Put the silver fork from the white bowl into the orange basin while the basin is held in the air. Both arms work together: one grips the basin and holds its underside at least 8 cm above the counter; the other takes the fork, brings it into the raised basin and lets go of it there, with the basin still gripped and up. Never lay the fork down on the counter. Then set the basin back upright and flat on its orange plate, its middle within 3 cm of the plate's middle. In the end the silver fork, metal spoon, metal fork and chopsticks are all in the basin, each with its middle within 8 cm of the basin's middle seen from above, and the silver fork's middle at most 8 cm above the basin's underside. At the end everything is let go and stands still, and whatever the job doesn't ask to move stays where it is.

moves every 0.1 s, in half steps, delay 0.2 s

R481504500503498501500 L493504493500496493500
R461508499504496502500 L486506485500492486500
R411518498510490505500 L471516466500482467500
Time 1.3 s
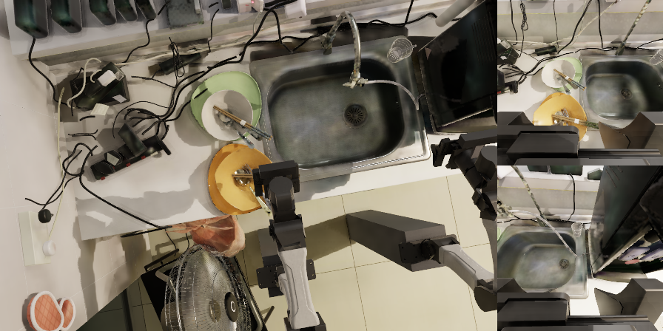C587 R644785288490565575599497516074 L518790264486570570598501519073

R373534494513486509500 L462526448499476451500
R344548493515486509500 L459542431499472435500
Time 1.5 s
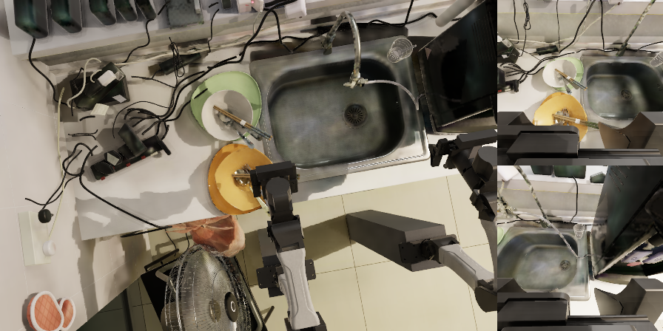C587 R640784288487563576598497518074 L515789264486570570598498521073

R338548499518488513500 L466554424495472425500
R339542508520492513500 L477560422495476418480
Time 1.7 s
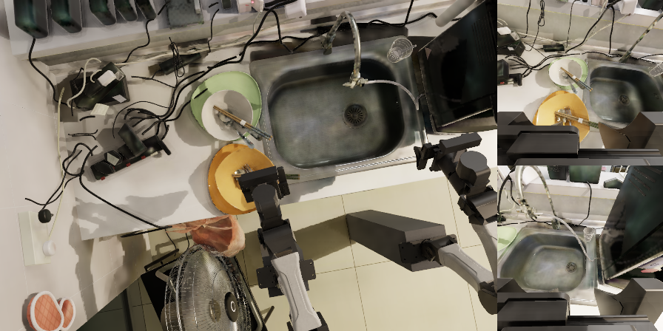C587 R627787286480560577597498526074 L509789260486568572595488530073

R339544515521494515500 L485558424496478415480
R334548516523494514500 L489556427498478411491
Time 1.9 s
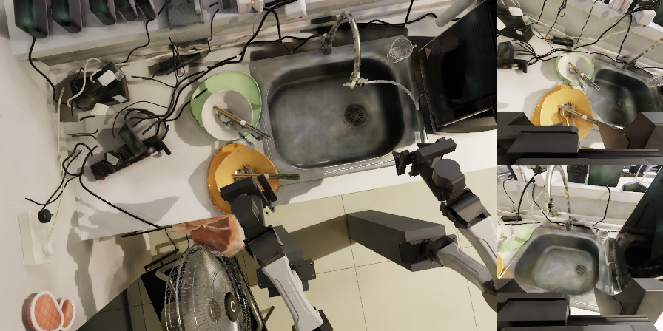C587 R613789284473556578594499533074 L502791254488569571587473540068

R333548514523494514500 L491558430498478408509
R332544512523492514500 L493570433500478410500
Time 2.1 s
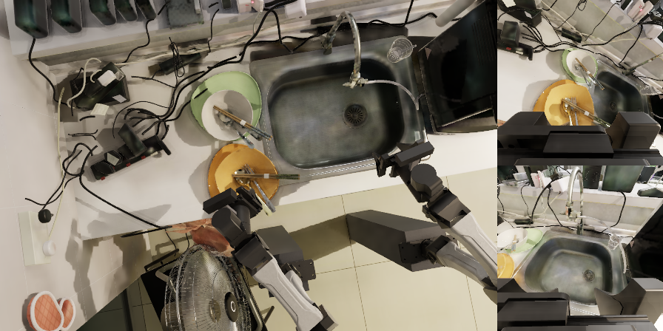C587 R599792284467552579592500538074 L497794248493570571578459548050

R332540512524492515500 L494576435501480412500
R331534513525490517500 L501590445503484422500
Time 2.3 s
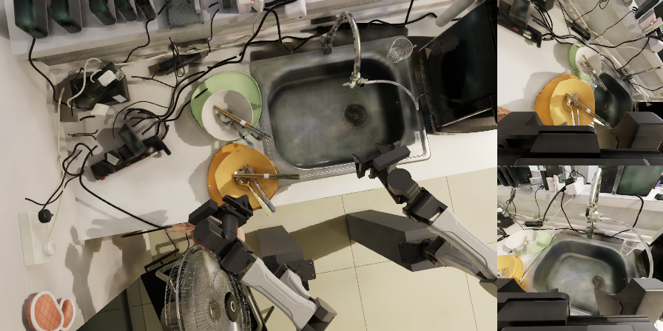C587 R585797284462547580590501543074 L492797242500570572564445554054

R323520513527488521500 L504598455505488433500
R319510514528486522460 L515594471505494452500
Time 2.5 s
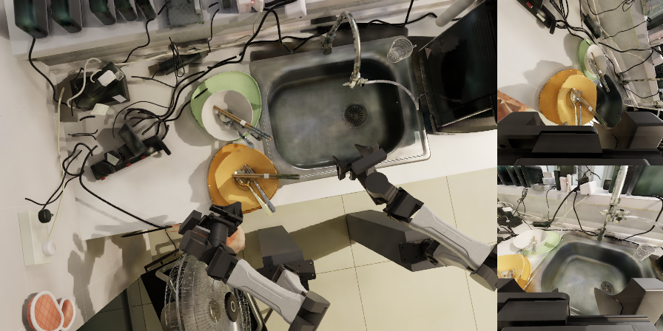C587 R571802283457543579588500547074 L488803237507569572547434559053

R318506512530486521460 L516582485506498468500
R320512508529484519470 L513560494505500482500
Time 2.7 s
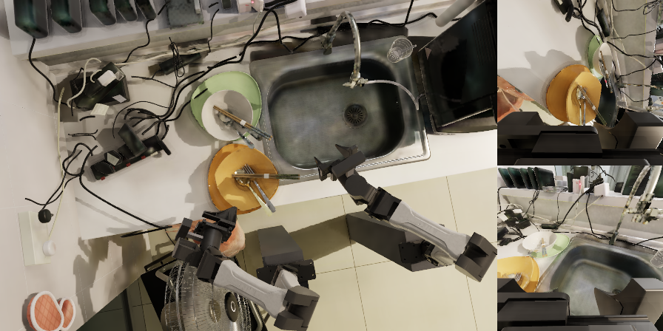C587 R557806283452538579586500551068 L487811233514567573533428561053

R324520503527484516492 L509546499506502491500
R345524502525484513510 L506532501506500494500
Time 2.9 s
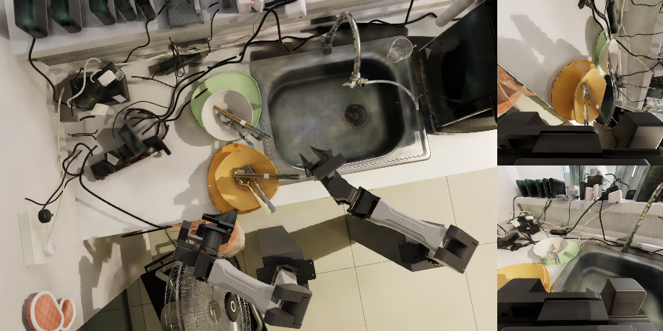C587 R542807284446530579583501556030 L488817232519566573526425561053

R361526501523486509500 L507526500503500493500
R398522501518490505500 L511520498502500492500
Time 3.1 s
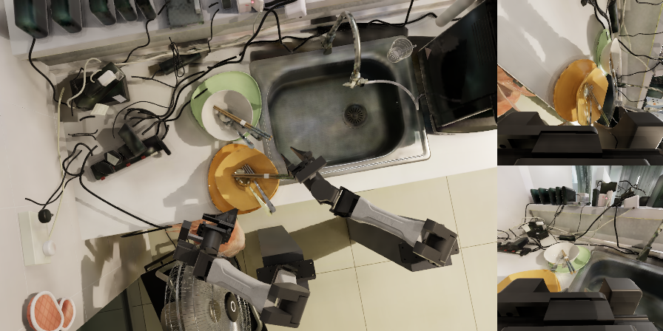C587 R527809284441523578580502560032 L488819232519565574527425560053

R423520499514492503500 L512518497502500492500
R458520498507494500500 L515518498501500490500
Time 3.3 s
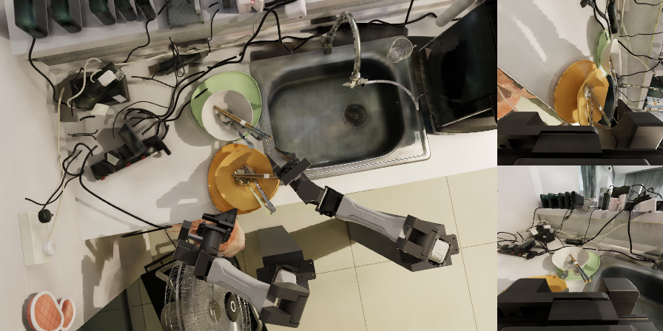C587 R516811284437517576577501563031 L488820232518565574528424559053

R477520498504496500500 L517516496500500488500
R489524498 L512512497501500490500
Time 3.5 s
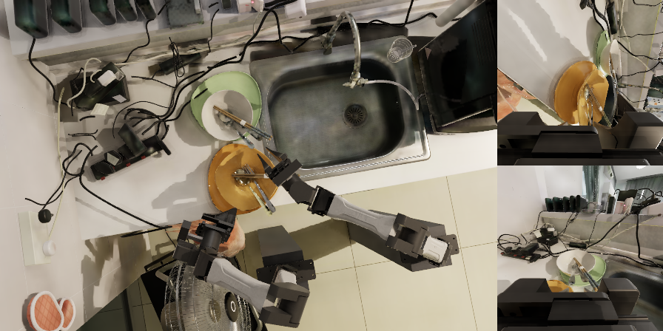C587 R511810284436513576576500565031 L487820232518564574528424559053

R493530497 L508508497500500493500
R493532497500498493500 L506502498
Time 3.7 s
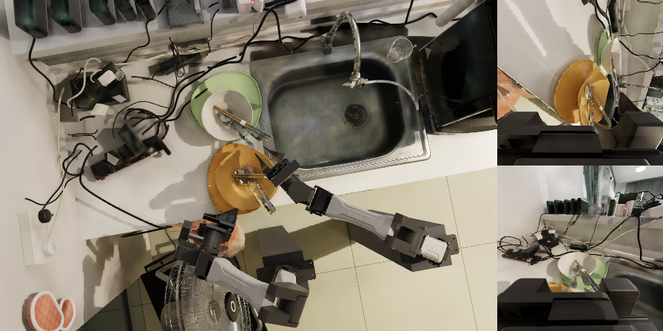C587 R510809284435511576576501565031 L488821232519564574526424559053

R493534497500498493500 L504500500
R495532496498498494500
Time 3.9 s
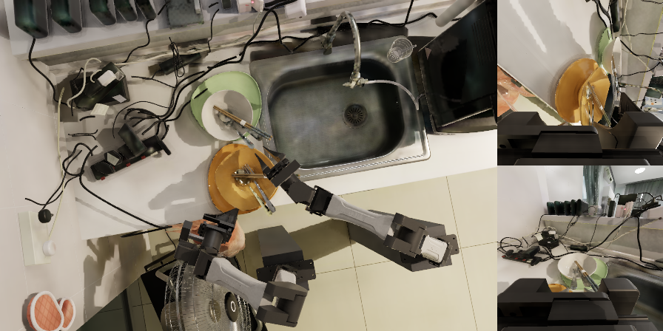C587 R510809284435510576576501565031 L489822232520564575525423559053

R497524495
R497510495
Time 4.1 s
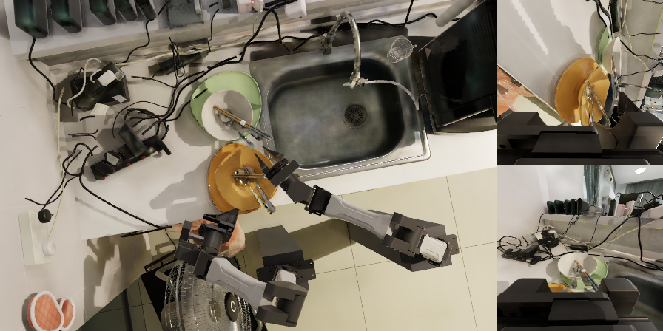C587 R509811285435511576576500565031 L489822232520563575524423559053

R500502496
hold
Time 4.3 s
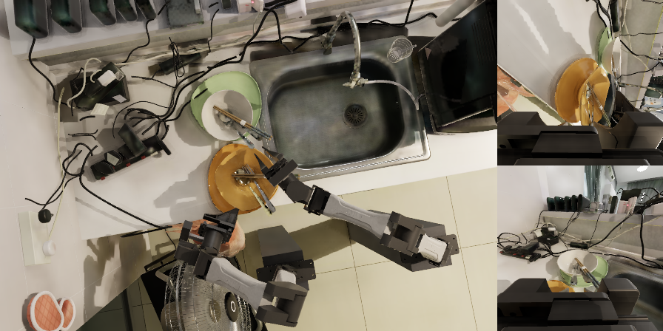C587 R509813284435512575576499565031 L489822232520563575524423559053

hold
hold
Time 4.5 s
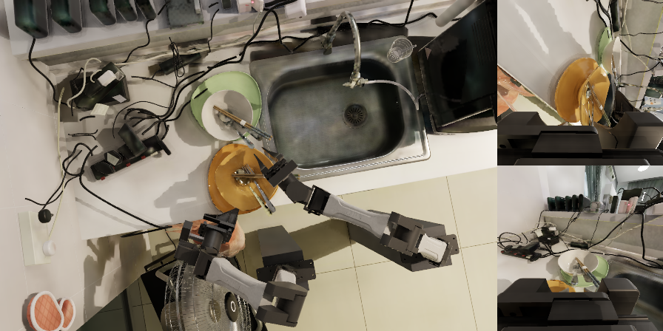C587 R509813284435512575576499566031 L489822232520563575524423559053

hold
R494500506 L500506504
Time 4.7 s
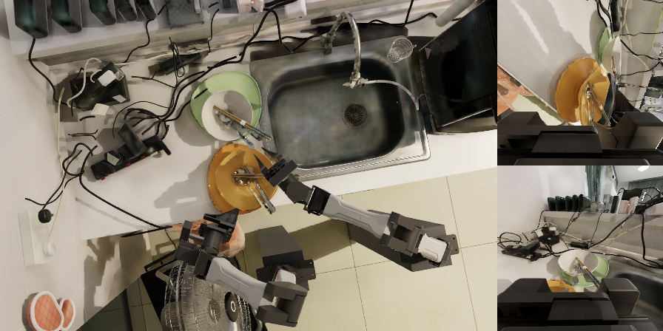C587 R509813284435512575575499566031 L489822232521563575524423559053

R488500510500498500500 L499510510
R477504520 L501520521
R471512528501496497500 L502526529
R470526538 L504532540
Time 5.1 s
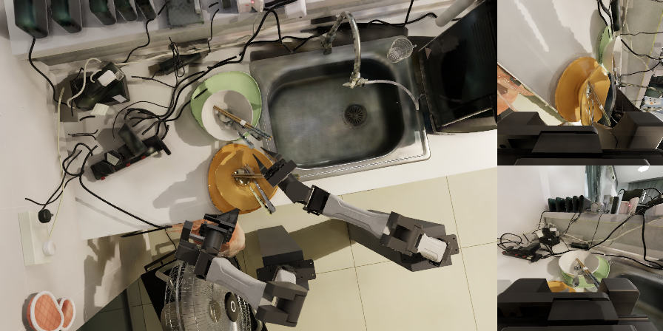C587 R507812284434511575575500566031 L490823232521563574524423559053

R472536542497500492500 L503534546
R479542545496502490500 L497532544500496504490
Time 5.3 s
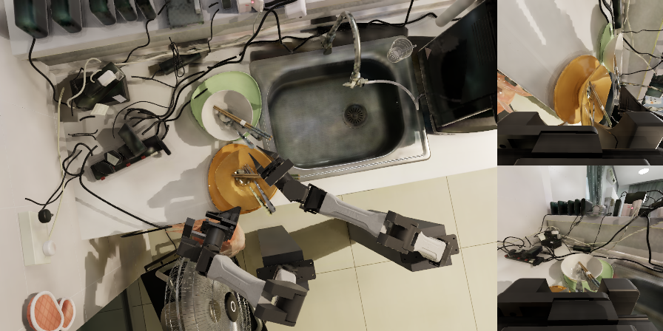C587 R504811285433509574574501567031 L491825234522563574524423559053

R485542543496502490500 L494530542500494504490
R488538534496502490500 L488524536500492507487
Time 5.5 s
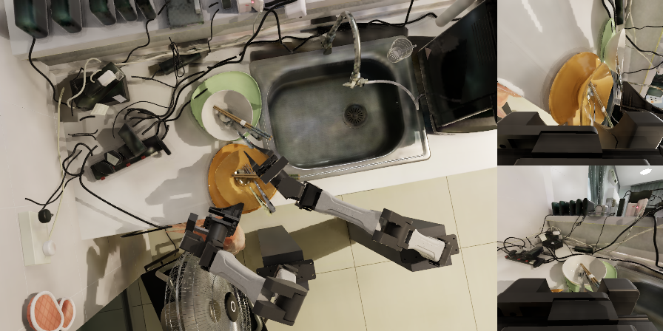C587 R500813287432508573573501568031 L494827237524563574524422558050

R491534527496502490500 L486518530500492507500
R497530518496502490500 L484512520497494507495
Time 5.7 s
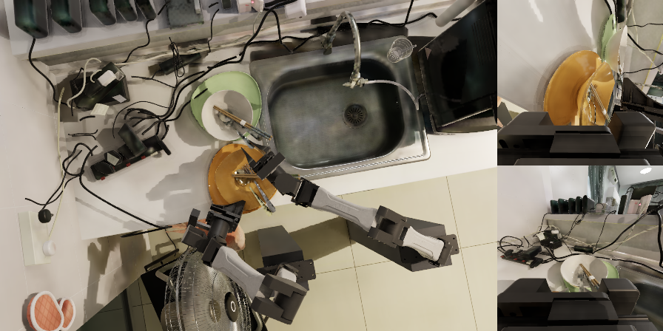C587 R498815290432509573574500568031 L495829240524562574524422558039

R504526514497502492500 L483508514497494507505
R510524512497502492500 L484506508497494507500
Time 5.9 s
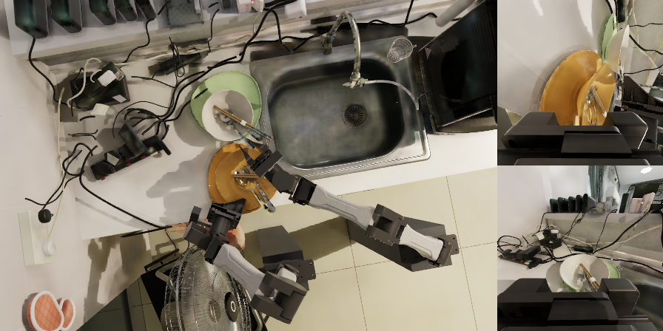C587 R497815291432509573574500568031 L495831241524562575524422558032

R509522511497502492500 L484504505499494506500
R510522512496502493500 L487504506498496504500
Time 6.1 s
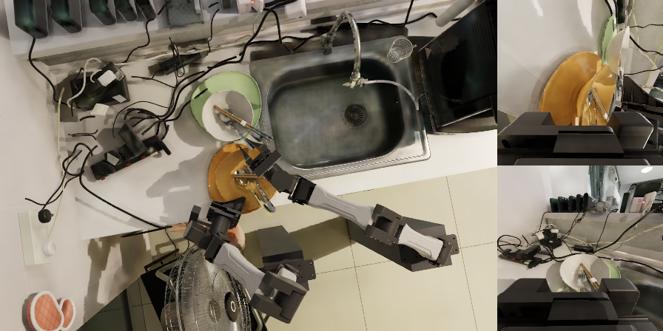C587 R496816291432509573573500568031 L495831242523562575524422558035

R510524512496502493500 L489504505
R509520511497502495500 L490504504
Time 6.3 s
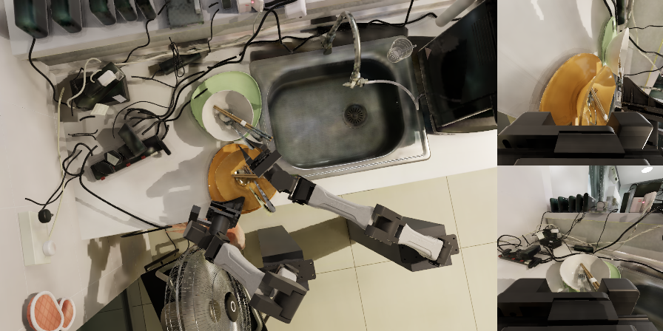C587 R496816291432509573573500568031 L494831242522562575524422558035

R506518510 L492502503
R504514507 L494502502
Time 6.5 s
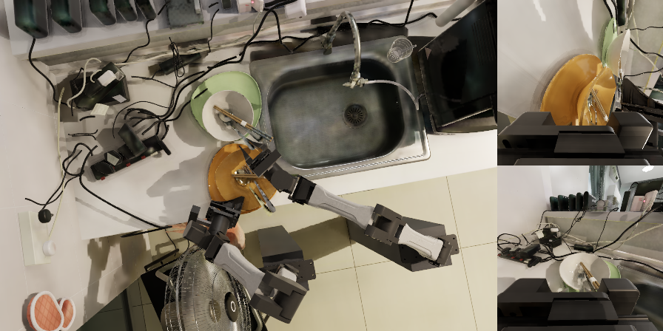C587 R497817292433510573573499568031 L494831242521563575524423559035

R501508502
hold
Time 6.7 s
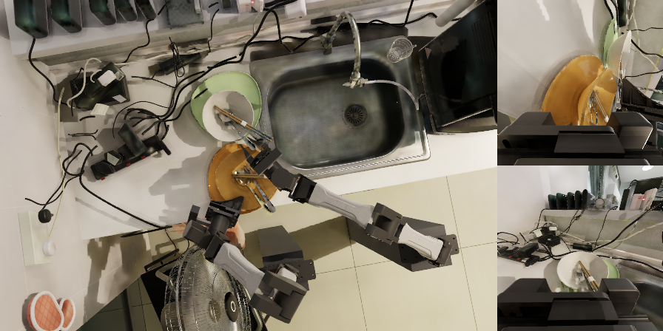C587 R498818293433512574574499567031 L493831243521564574524423559035

R498492497
R496488498
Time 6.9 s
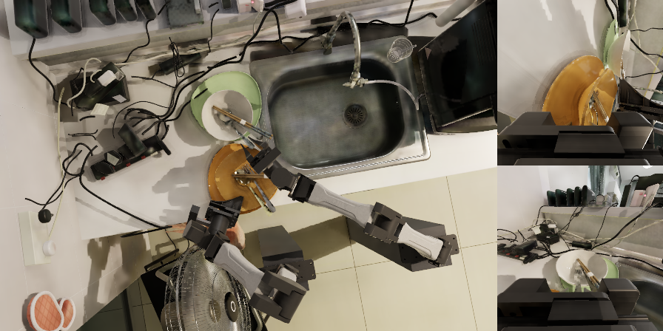C587 R498820293434513574574498567031 L493832243520564574524423559035

R496488498
R496488498
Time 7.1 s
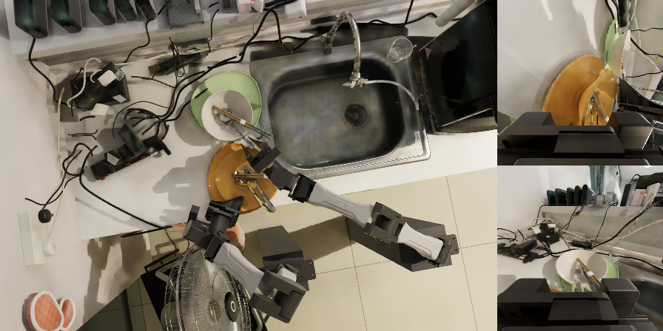C587 R498820293434513574574498567031 L493832243520564574524423560035

R496488498
R497488499
R497488499
R498490501
R499490498
R500492500
R500492500
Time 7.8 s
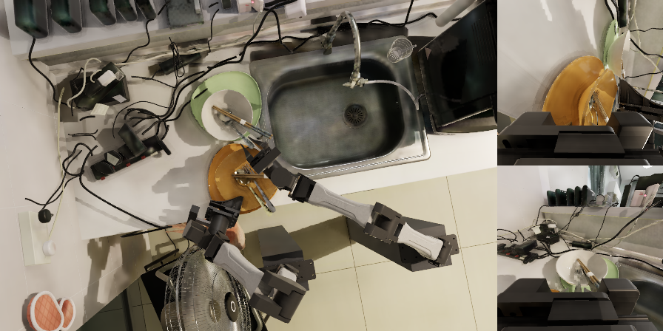C587 R498820293434513574574498567031 L493832243520564574524423559035

R500494500
R500494500
R500494500
R500496500
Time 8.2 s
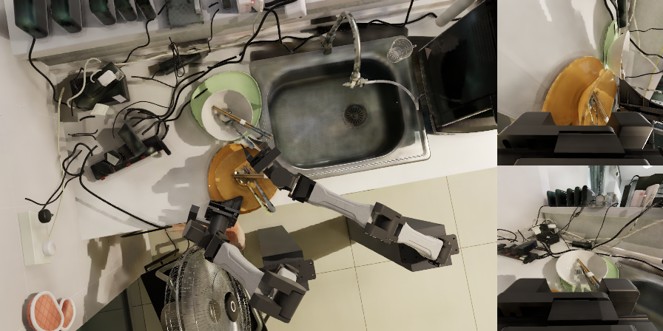C587 R498820293434513574574498567031 L493832243520564574524423559035

hold
hold
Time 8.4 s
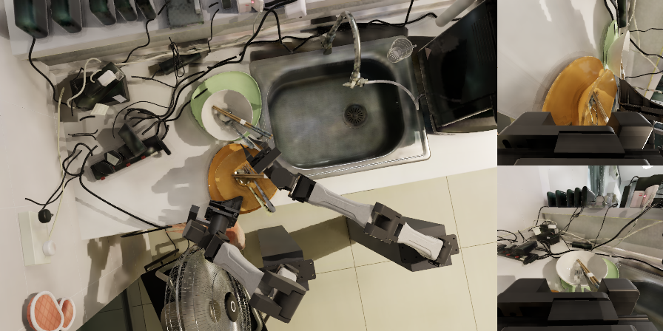C587 R498819293434512574574499567031 L493832243520564574524423559035

hold
R500498500500500500469 L502498499500500500465
R500498500500500500469 L502498499500500500465
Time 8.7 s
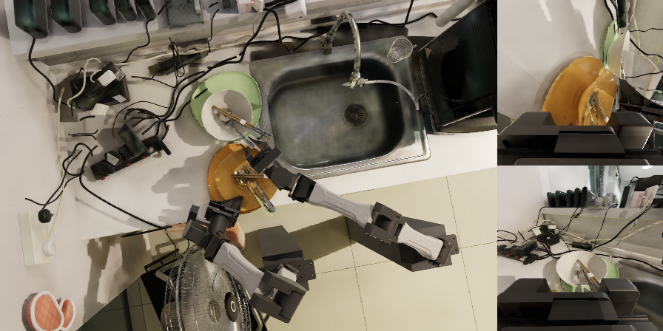C587 R498819293433512574574499567031 L493832243520564574524423559035

R500498500499500498482 L502498499500500500479
R500498500499500498486 L503498501502500499495
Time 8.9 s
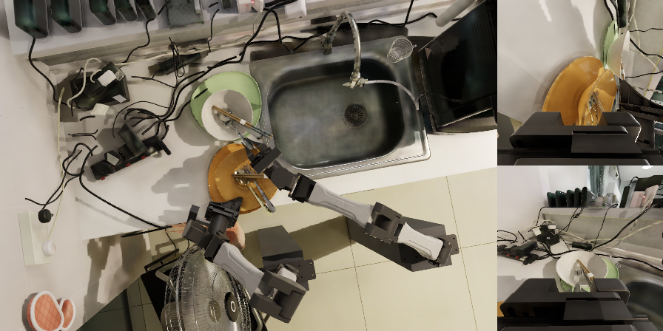C587 R498819293433512574574499567016 L493832243520564574524423559013

R500498500500500500486 L503496501502500499495
R500498500500500500486 L503496501502500499495
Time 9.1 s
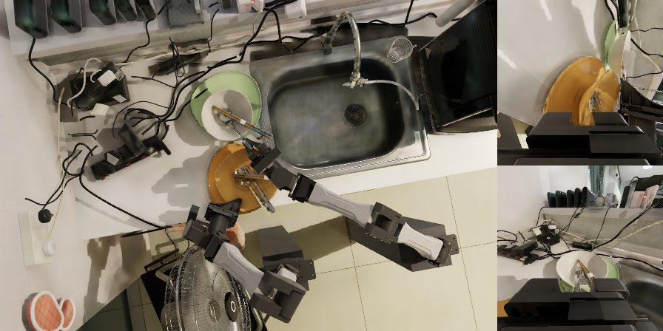C587 R498819293433512574574499567015 L493832243520564574525424560004

R507488493499500498490 L503496501
R515476486 L503496501
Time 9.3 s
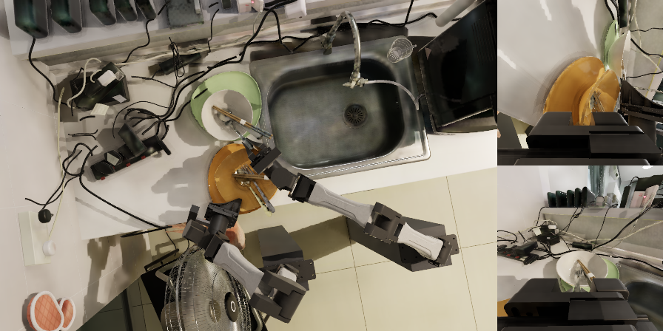C587 R498819293433512574574499567015 L493832243520564574525424560004

R530460469497500495490 L503496501
R545442455493500493490 L503496501
R543424451494500494490 L503496501
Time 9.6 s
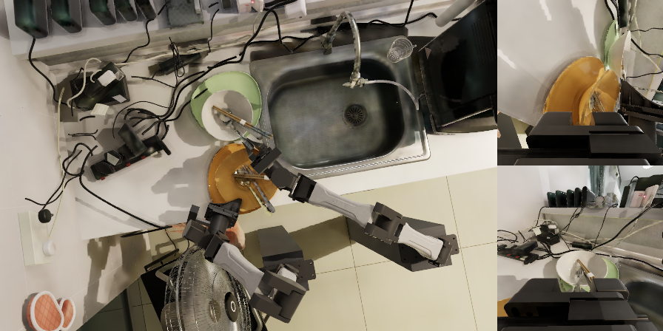C587 R499819293433513573574499567015 L493832243520564574525424560004

R533410455 L503496501
R526394455500496500490 L503488501
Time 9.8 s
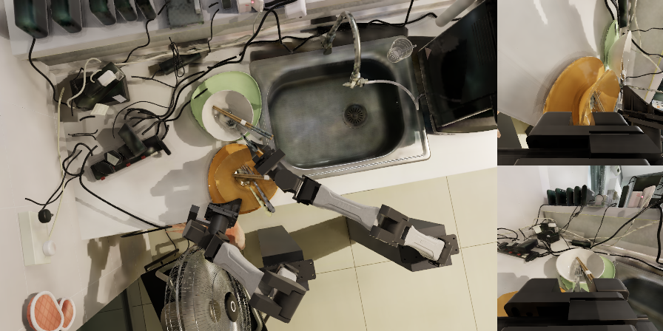C587 R502816290434516573574498567015 L493832243520564574525424560004

R528392454501494502490 L503480501
R541394424506482506490 L503450501
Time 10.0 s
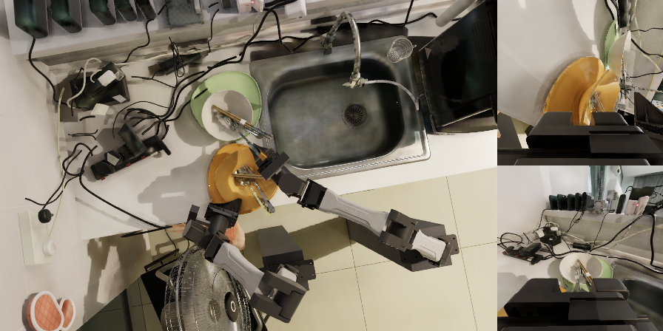C587 R504808287433516572573499568015 L493832243520564574525424560004

R553398390509472511490 L502422499
R559416358514460517490 L495398496
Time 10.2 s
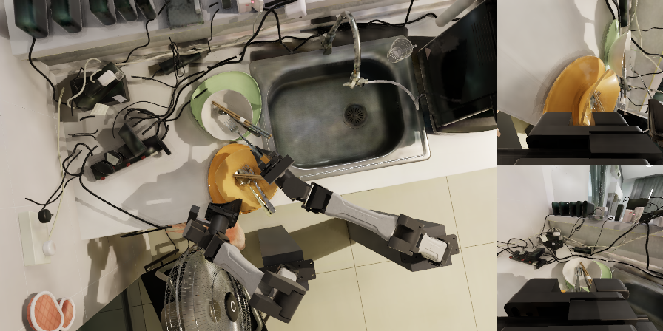C587 R506799284432514572572500569015 L493832242521565573524424560004

R552418343520452528490 L495388492505500504495
R545434348522452531490 L504394483
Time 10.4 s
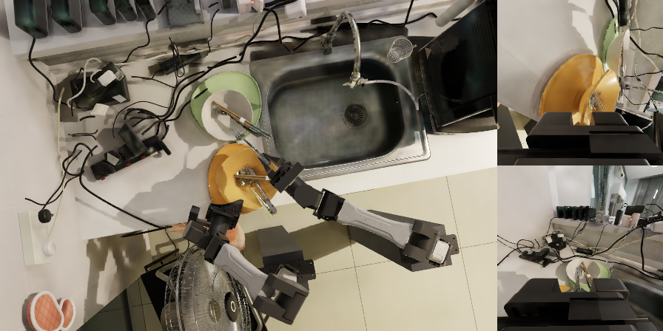C587 R512793276428514568568500573015 L494827242521565573523424561004

R541448360523454533490 L511404476
R531456392521464529490 L514416477
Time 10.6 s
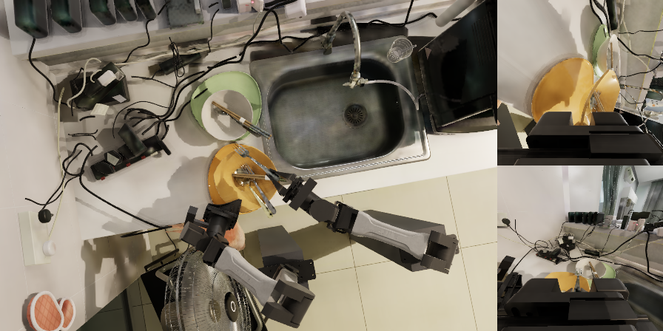C587 R517790264420509559559501580015 L492818242519564574525424560004

R524460416519472526490 L516424480
R514460448514482522490 L513440487
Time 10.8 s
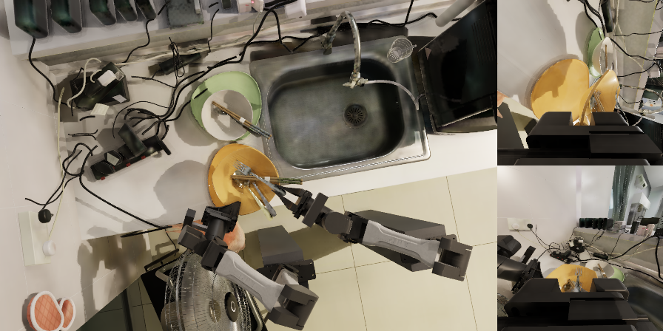C587 R520788253413503550550501587015 L492812240519565574525424560004

R511462469511488517490 L511454491
R507466486509494513490 L508466495
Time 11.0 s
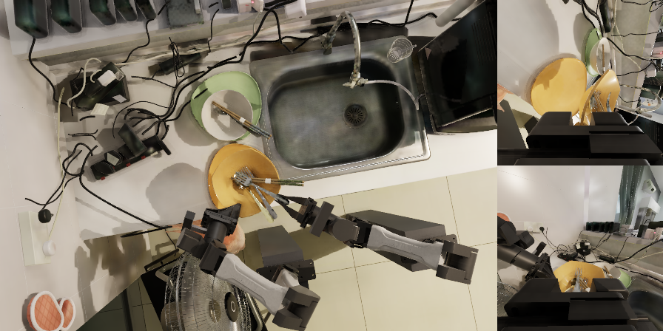C587 R522788247410498544544501590014 L493808239520565573524424561004

R508474490508496509490 L504474500506502501495
R509482492507498507490 L501476502507502503495
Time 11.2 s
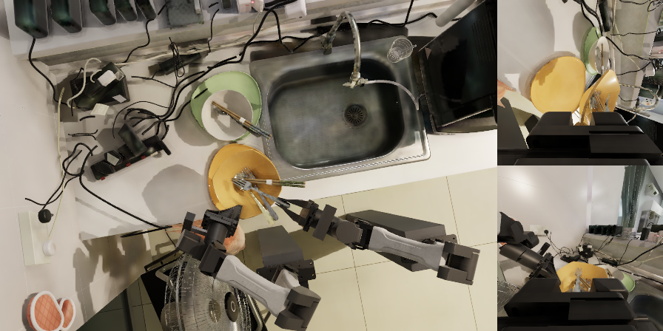C587 R522786245409494542542501591014 L493806238521566573523425562004

R509488492507498503490 L498476504508502505495
R506488494505498504490 L498476504508502505495
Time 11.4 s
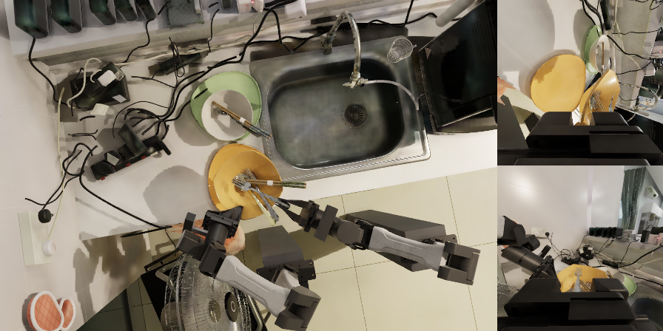C587 R522785245409492541541501591014 L494806238522566572523425562004

R501490494 L496476505508502505495
R501494494 L498478504508500505495
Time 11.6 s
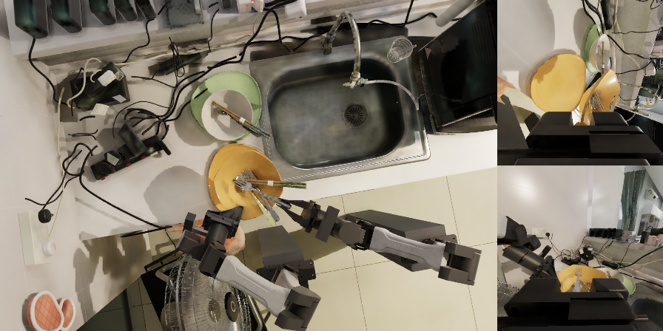C587 R522784245409491541541500591014 L494805238522566572523425562004

L499484503507500503495
R501504497 L502490503
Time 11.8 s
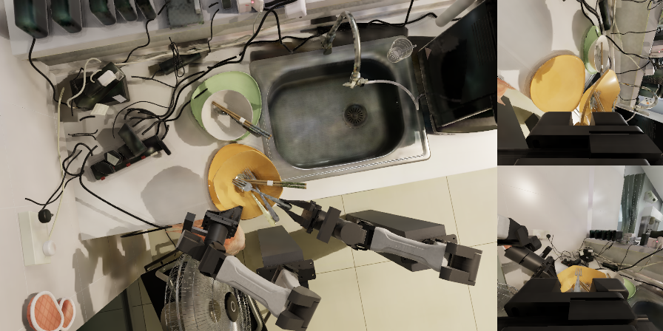C587 R523783245409489540540500591014 L494804238521566572524425561004

R500504500 L502498503
hold
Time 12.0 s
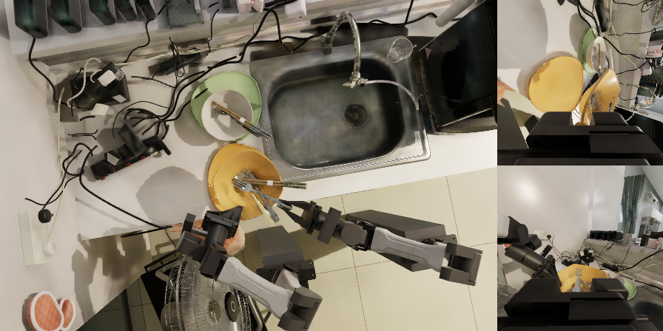C587 R523783244409489540540500592014 L494803238520565574525424560004

hold
hold
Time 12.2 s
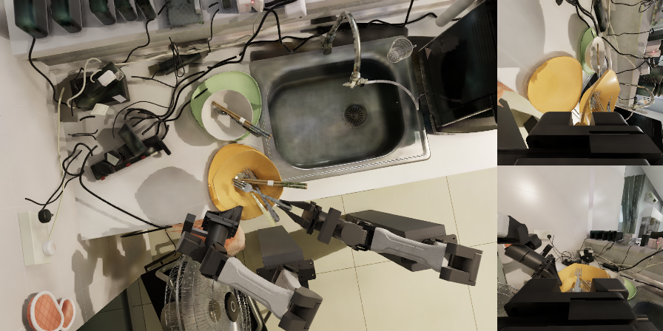C587 R523783244409489540540500592014 L494802238520564574525424559004

R499504503
R499504503
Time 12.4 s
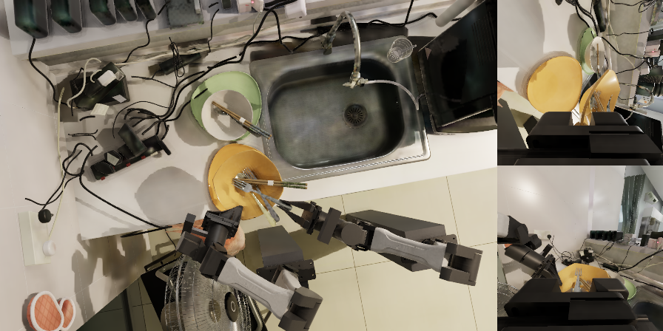C587 R523783244409489540540500592014 L494802238520564574525423559004

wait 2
R498514501
R497524502
R494544502499498498490
R489564502499496498490
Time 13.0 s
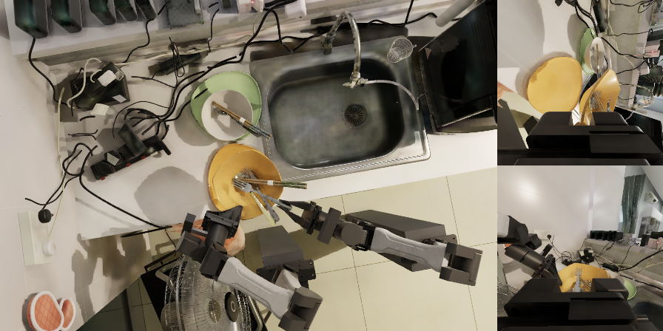C587 R523783244409489540540500592014 L494802238520564574525423559004

R488568503
R488568503
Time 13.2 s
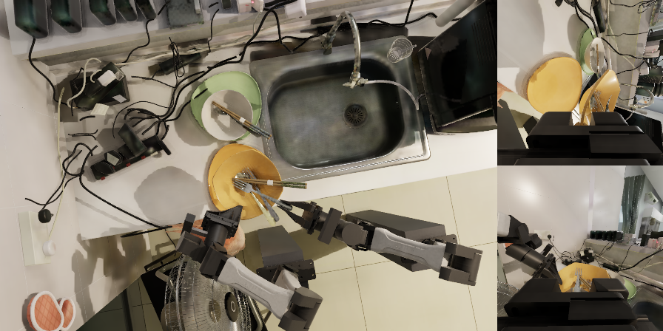C587 R523784244409488539540500592014 L494802238520564574525423559004

R490548504498498497518
R493524504500498500518
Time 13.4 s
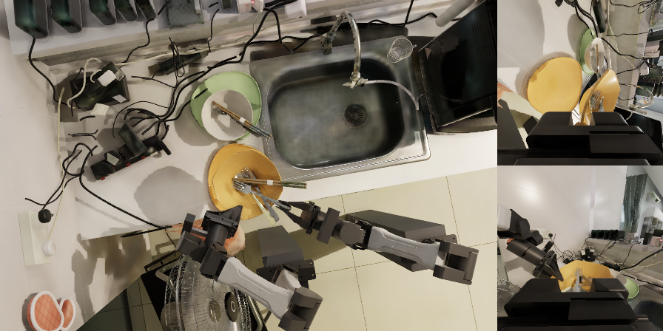C587 R522789243408489538538499592014 L494802238520564574525423559004

R493514504499498503517
R494518506
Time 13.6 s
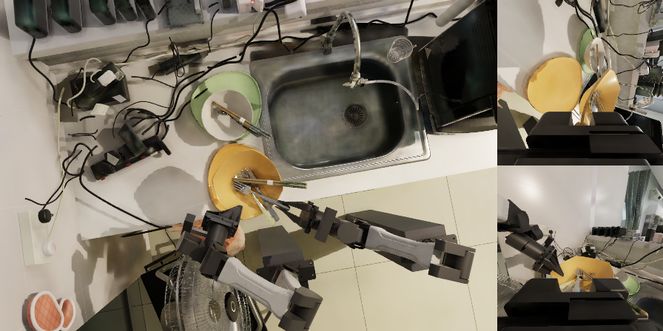C587 R522791243408490538538499593024 L494802238520564574525423559004

R495526508
R495530508498502494500
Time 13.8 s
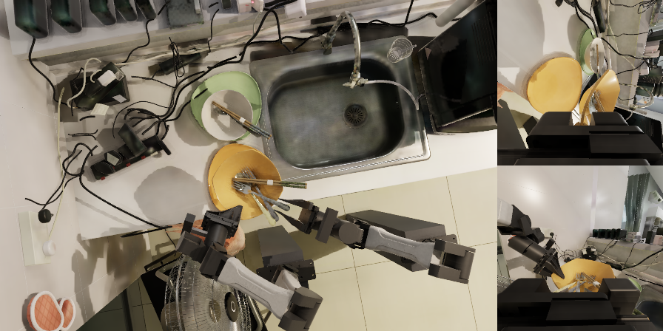C587 R522789243408488537537500593032 L494802238520564574525423559004

R496530509498502494500
R497526507498502494500
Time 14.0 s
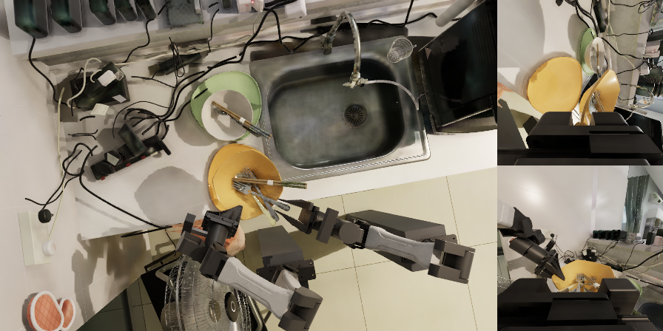C587 R522789243408487536537500593031 L494802238520564574525423559004

R500514504
R501502502
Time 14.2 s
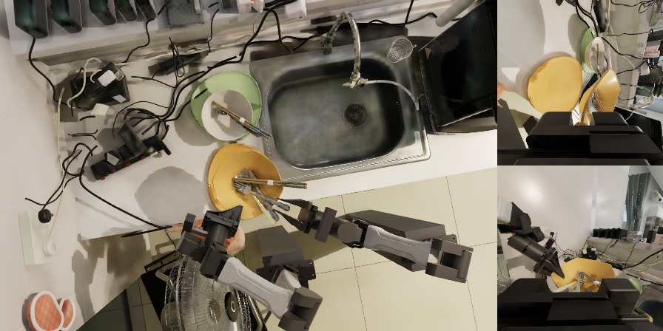C587 R521792243408488537537499593031 L494802238520564574525423559004

R503498501
R509476499
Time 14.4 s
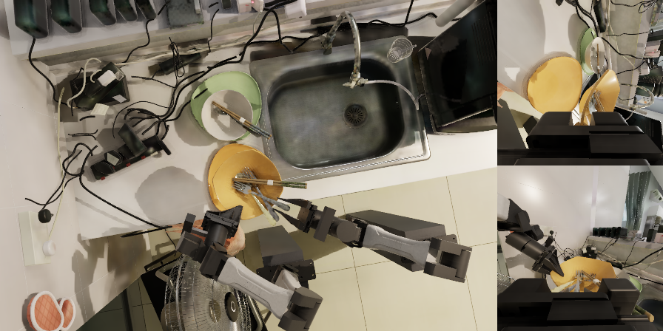C587 R521793243408489537537499593031 L494803238520564574525423559004

R512456497
R518434495 L495504503
R523410492 L490506506
R519408493500500504540 L478532514498500497495
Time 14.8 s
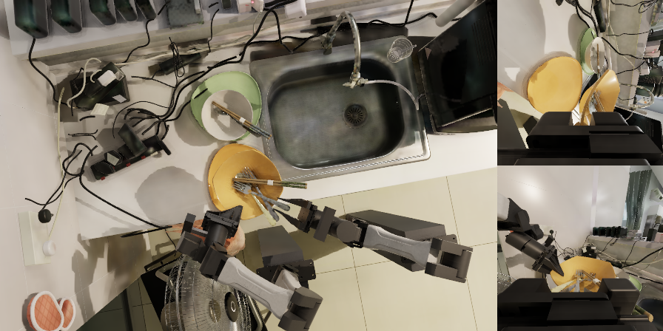C587 R522792243407491537537499593031 L494803238520564574525423559004

R513414494502500506540 L466554522497500495495
R507440496500500504530 L462582526497500495495
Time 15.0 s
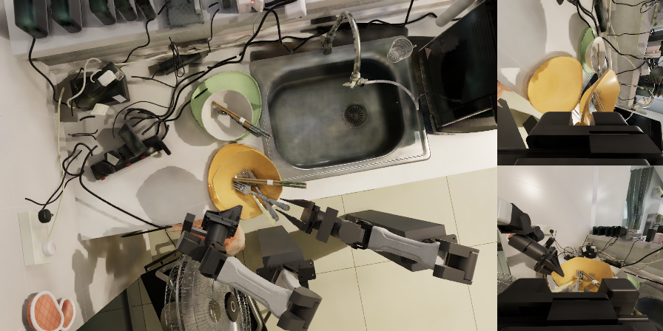C587 R523789243407492537537499593037 L493804238521564574524423560004

R505462497500500500508 L464600525496500498495
R505470497 L473596522497500499495
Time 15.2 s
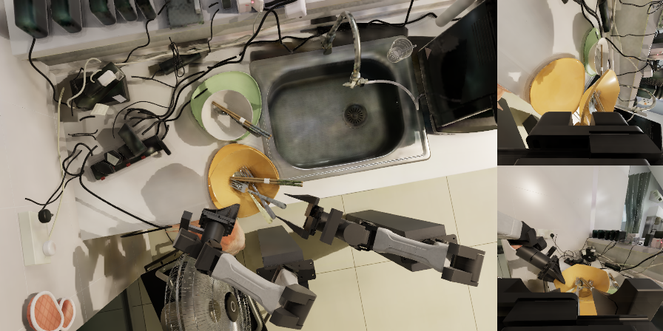C587 R524783243408490537537499593070 L491808240522564573521424561004

R503464498 L476584518497500502495
R503458498 L478564514
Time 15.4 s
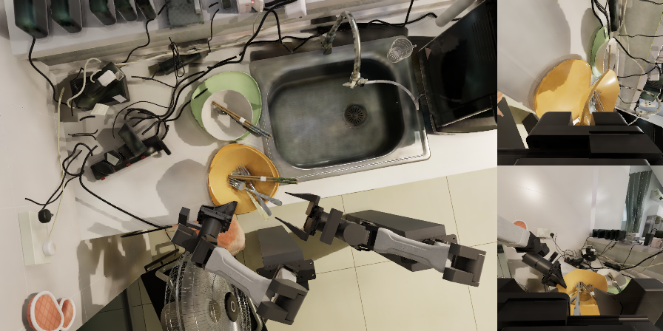C587 R524784243407492537537499593074 L489817241525565572519424562004

R503454498502500506500 L482552509500500507495
R503456498501500509500 L486540504500498507495
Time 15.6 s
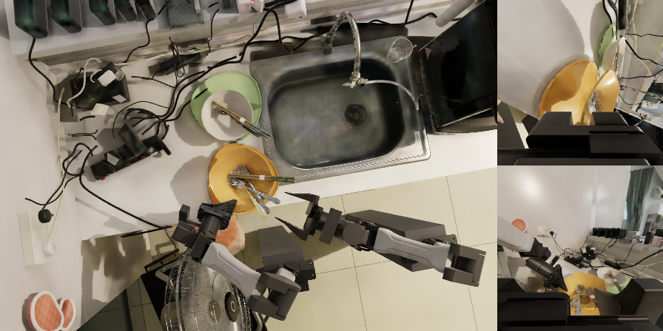C587 R524785243407493537537499593074 L489823242527565571517424563004

R502464496502500506500 L489530502
R501484497 L491520501
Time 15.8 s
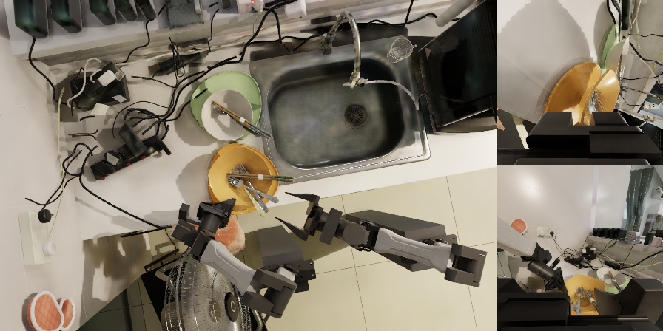C587 R524783243407492537537499593074 L488827243526565572518424562004

L491514501
R499512498 L491510501
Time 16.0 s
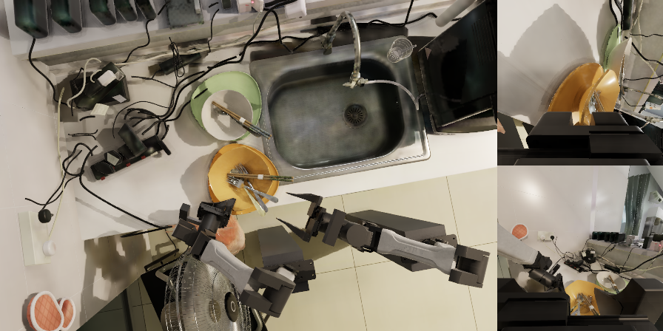C587 R525778243408489537537499593074 L488829243526565572518424562004

R499512498 L493510500
R500510500 L497510499
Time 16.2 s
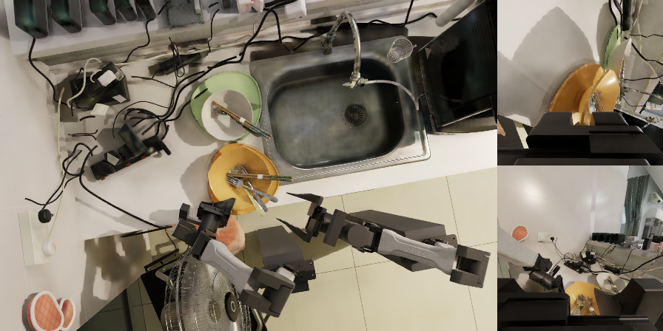C587 R525778243408489537537499593074 L487830243525565572519424562004

R498510501 L497508499
R498508501 L497506499
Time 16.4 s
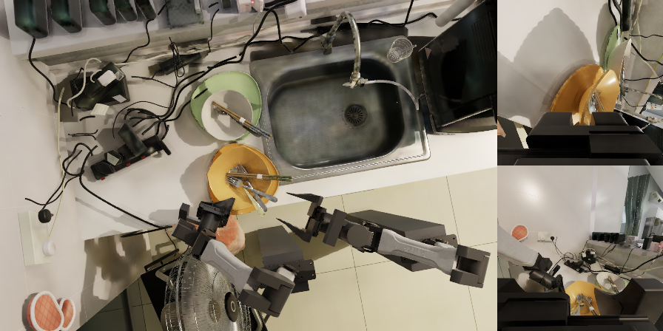C587 R525778243408489537537499593074 L487830243525565572519424562004

R500508500 L496506498
R500508500 L496506498
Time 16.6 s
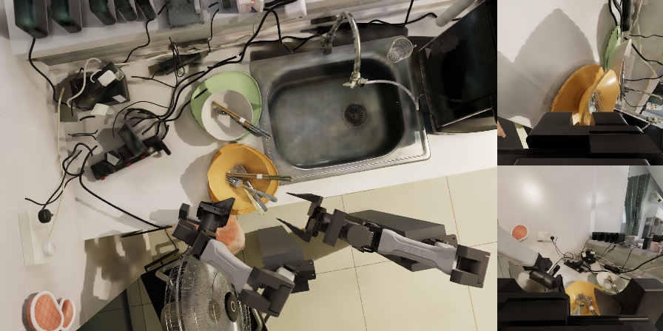C587 R525778243408489537537499593074 L487830243525565572519424562004

R498508501 L497506499
R498508501
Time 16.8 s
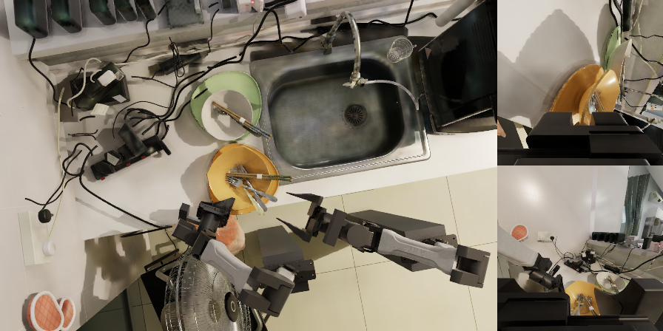C587 R525778243408489537537499593074 L487830243524565572519424562004

R498508501
R500508500
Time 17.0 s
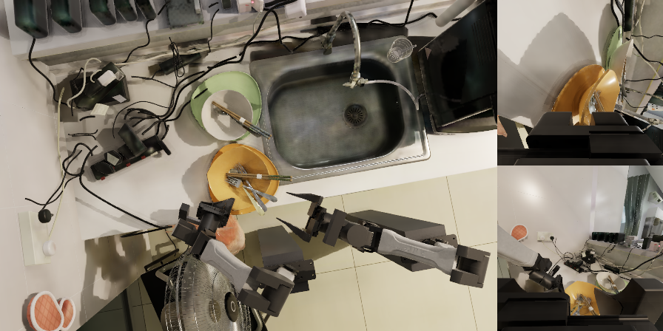C587 R525778243408489537537499593074 L487831243524565572519424563004

R500508500
R500508500
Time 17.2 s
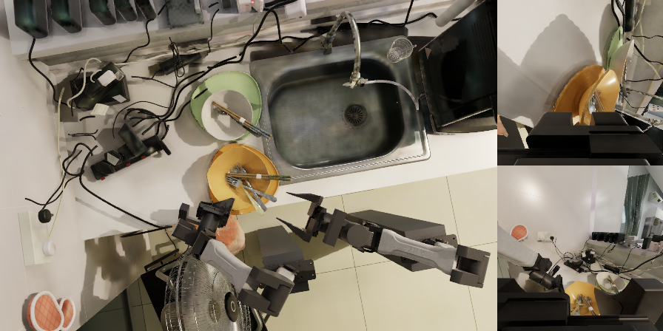C587 R525778243408489537537499593074 L487831243524566571519425563004

R500508500
R500506500 L500498500500502500521
R500506500 L500498500500502500521
R500506500 L500498500500500500519
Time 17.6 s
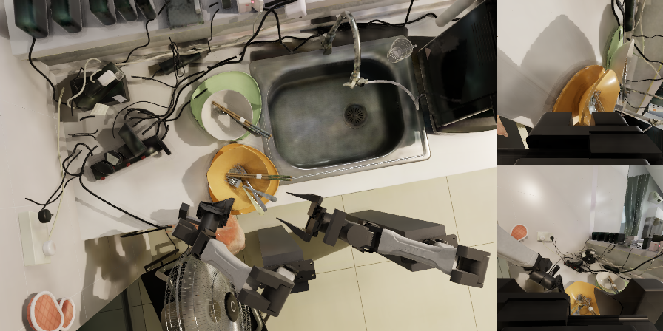C587 R525778243408489537537499593074 L487831243524566571519425563005

R500506500 L498502497
R500506500 L497504495
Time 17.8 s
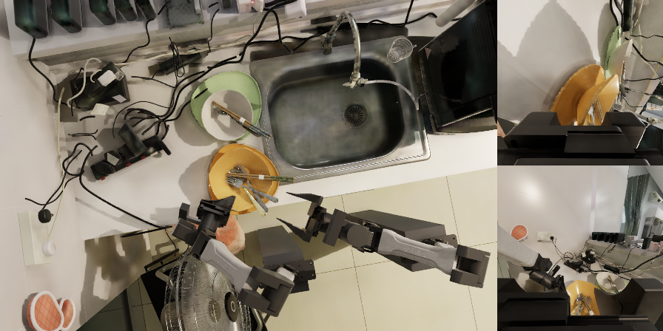C587 R525778243408489537537499593074 L487830243525564572519424562026

R500506500 L497506495
R500504500 L497498495497500502505
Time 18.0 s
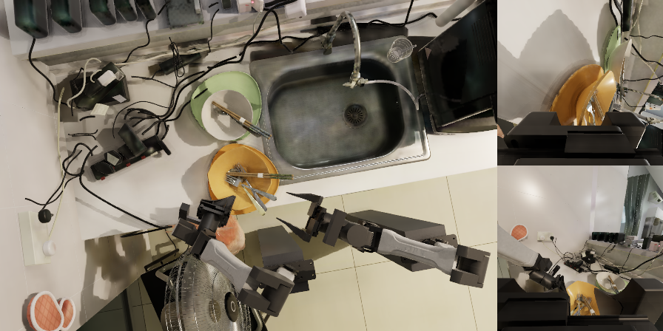C587 R525778243408490537537499593074 L487830243525564573518423562026

L497492495497500502505
L492476484497500502512
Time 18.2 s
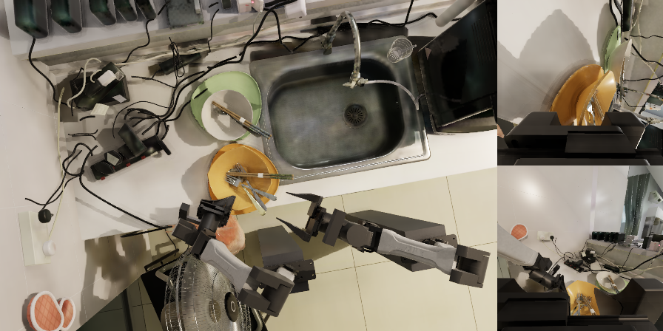C587 R525779243408490537537499593074 L487830243525564572518423562026

L487462473498500504508
L484452460499502506516
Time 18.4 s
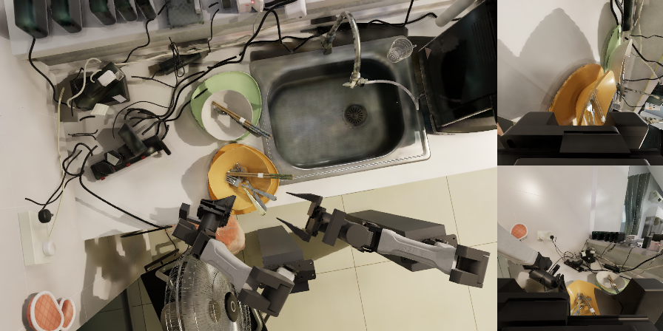C587 R525779243408490537537499593074 L488830243526564572517424562032

L484446449499502506510
L489444445499502506522
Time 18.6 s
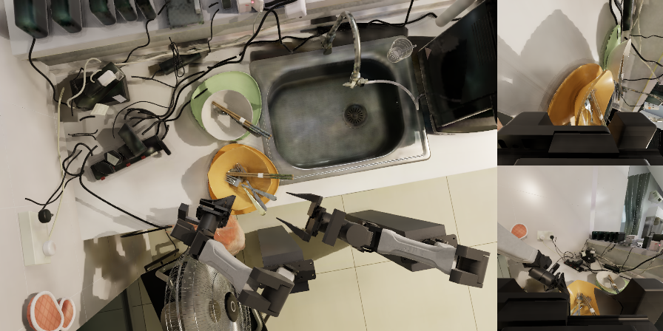C587 R525779243408490537537499593074 L487827242526565572517424563041

L494446447500504504513
L501458457500504504518
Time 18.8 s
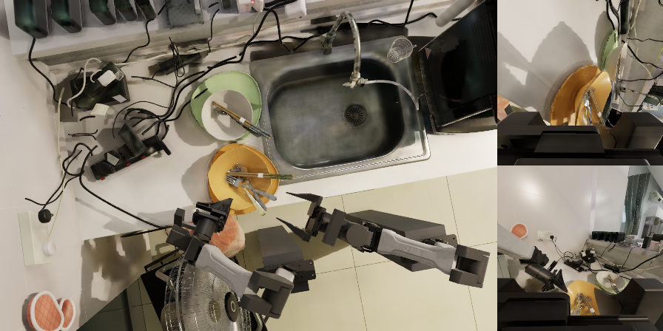C587 R525779243408490537537499593074 L484824239525565572517424563053

L505468466499504503507
L508478479500504504506
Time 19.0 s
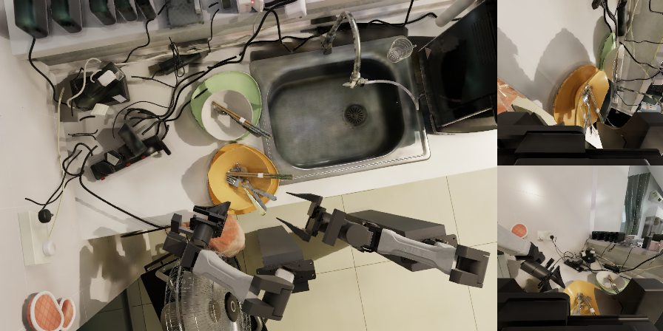C587 R525779243408490537537499593074 L483820235525565572517424563067

L507484488500504504500
L502488492502504506500
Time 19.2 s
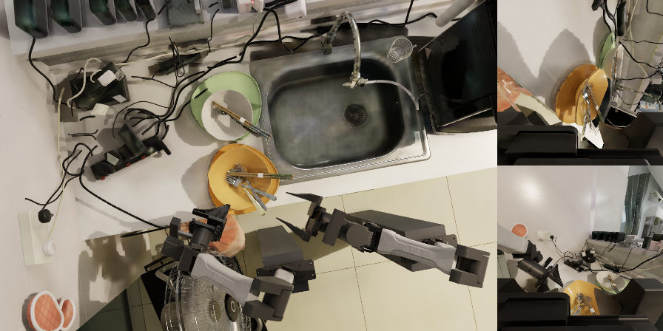C587 R525779243408490537537499593074 L483819233525565571517424563074

L498488494503502508500
L495488496503502508500
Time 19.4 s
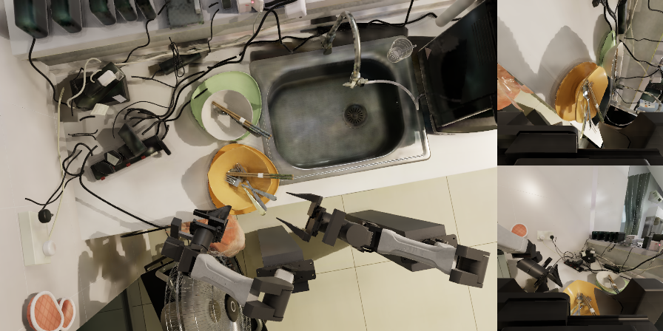C587 R525779243408490537537499593074 L484818232527565571516424563074

L495490496503500508500
L495490496503500508500
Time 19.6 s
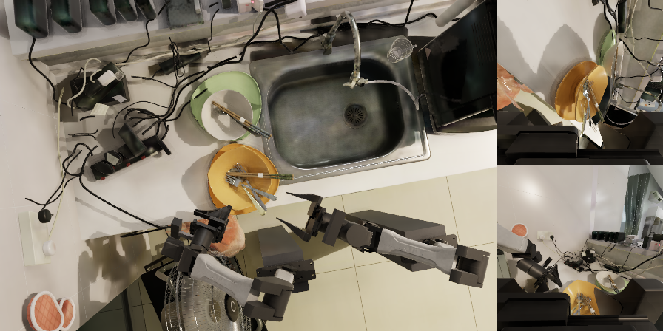C587 R525779243408490537537499593074 L484818232527565571517424563074

L496492498502500506500
hold
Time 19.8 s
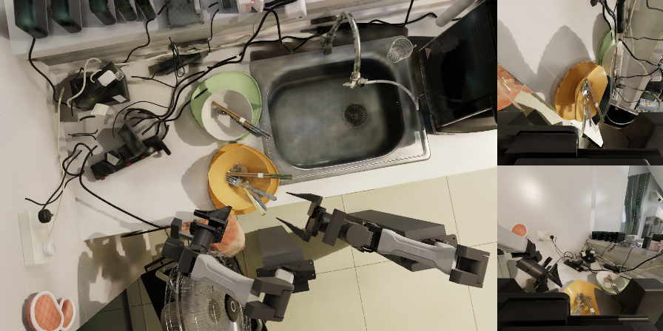C587 R525779243408490537537499593074 L484817232526565571518424563074

hold
hold
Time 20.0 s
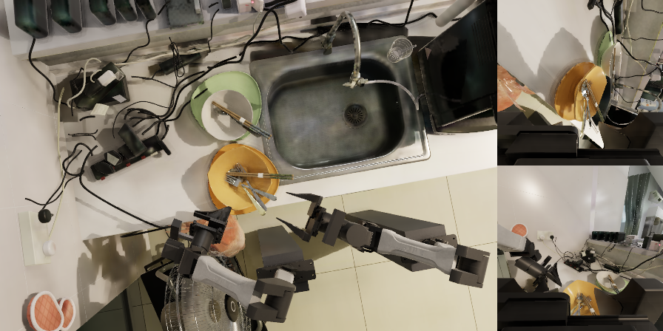C587 R525779243408490537537499593074 L483817232525565571519424562074

hold
hold
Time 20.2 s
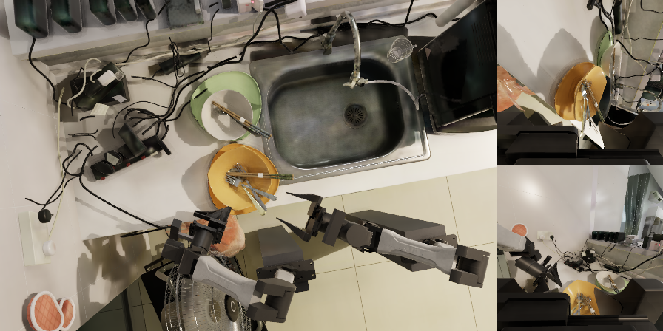C587 R525779243408490537537499593074 L483816232525565571520424562074

hold
hold
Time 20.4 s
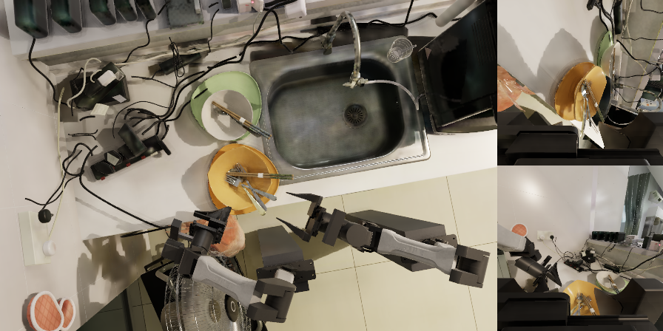C587 R525779243408490537537499593074 L483816232525565571520424562074

hold
hold
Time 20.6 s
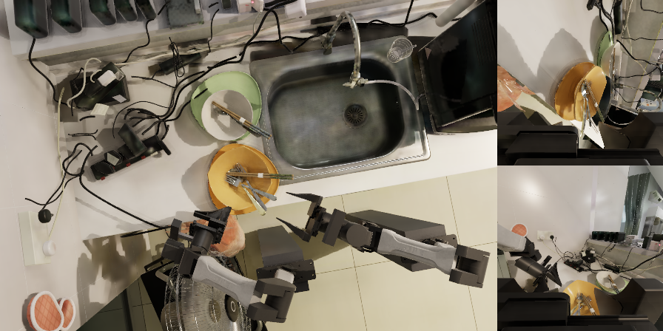C587 R525779243408490537537499593074 L483816232525565571520424562074

hold
hold
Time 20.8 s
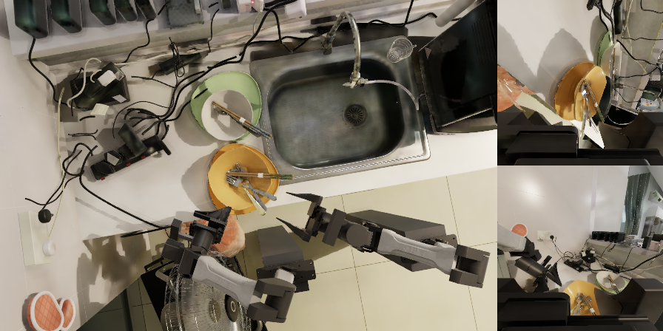C587 R525779243408490537537499593074 L483816232525565571520424562074

hold
hold
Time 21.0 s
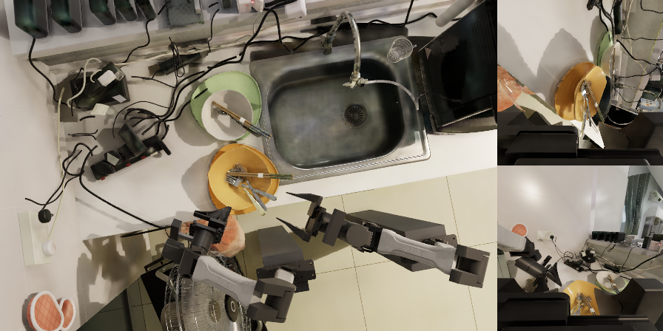C587 R525779243408490537537499593074 L483816232525565571520424562074

hold
hold
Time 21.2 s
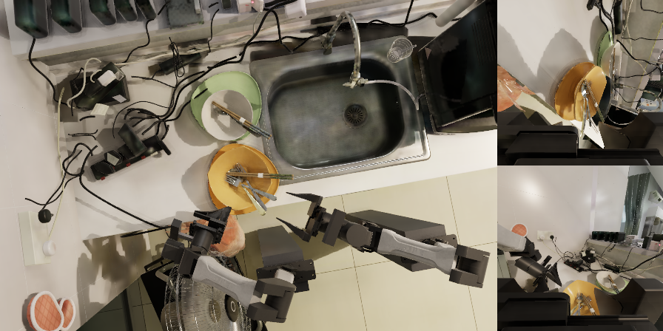C587 R525779243408490537537499593074 L483816232525565571520424562074

done
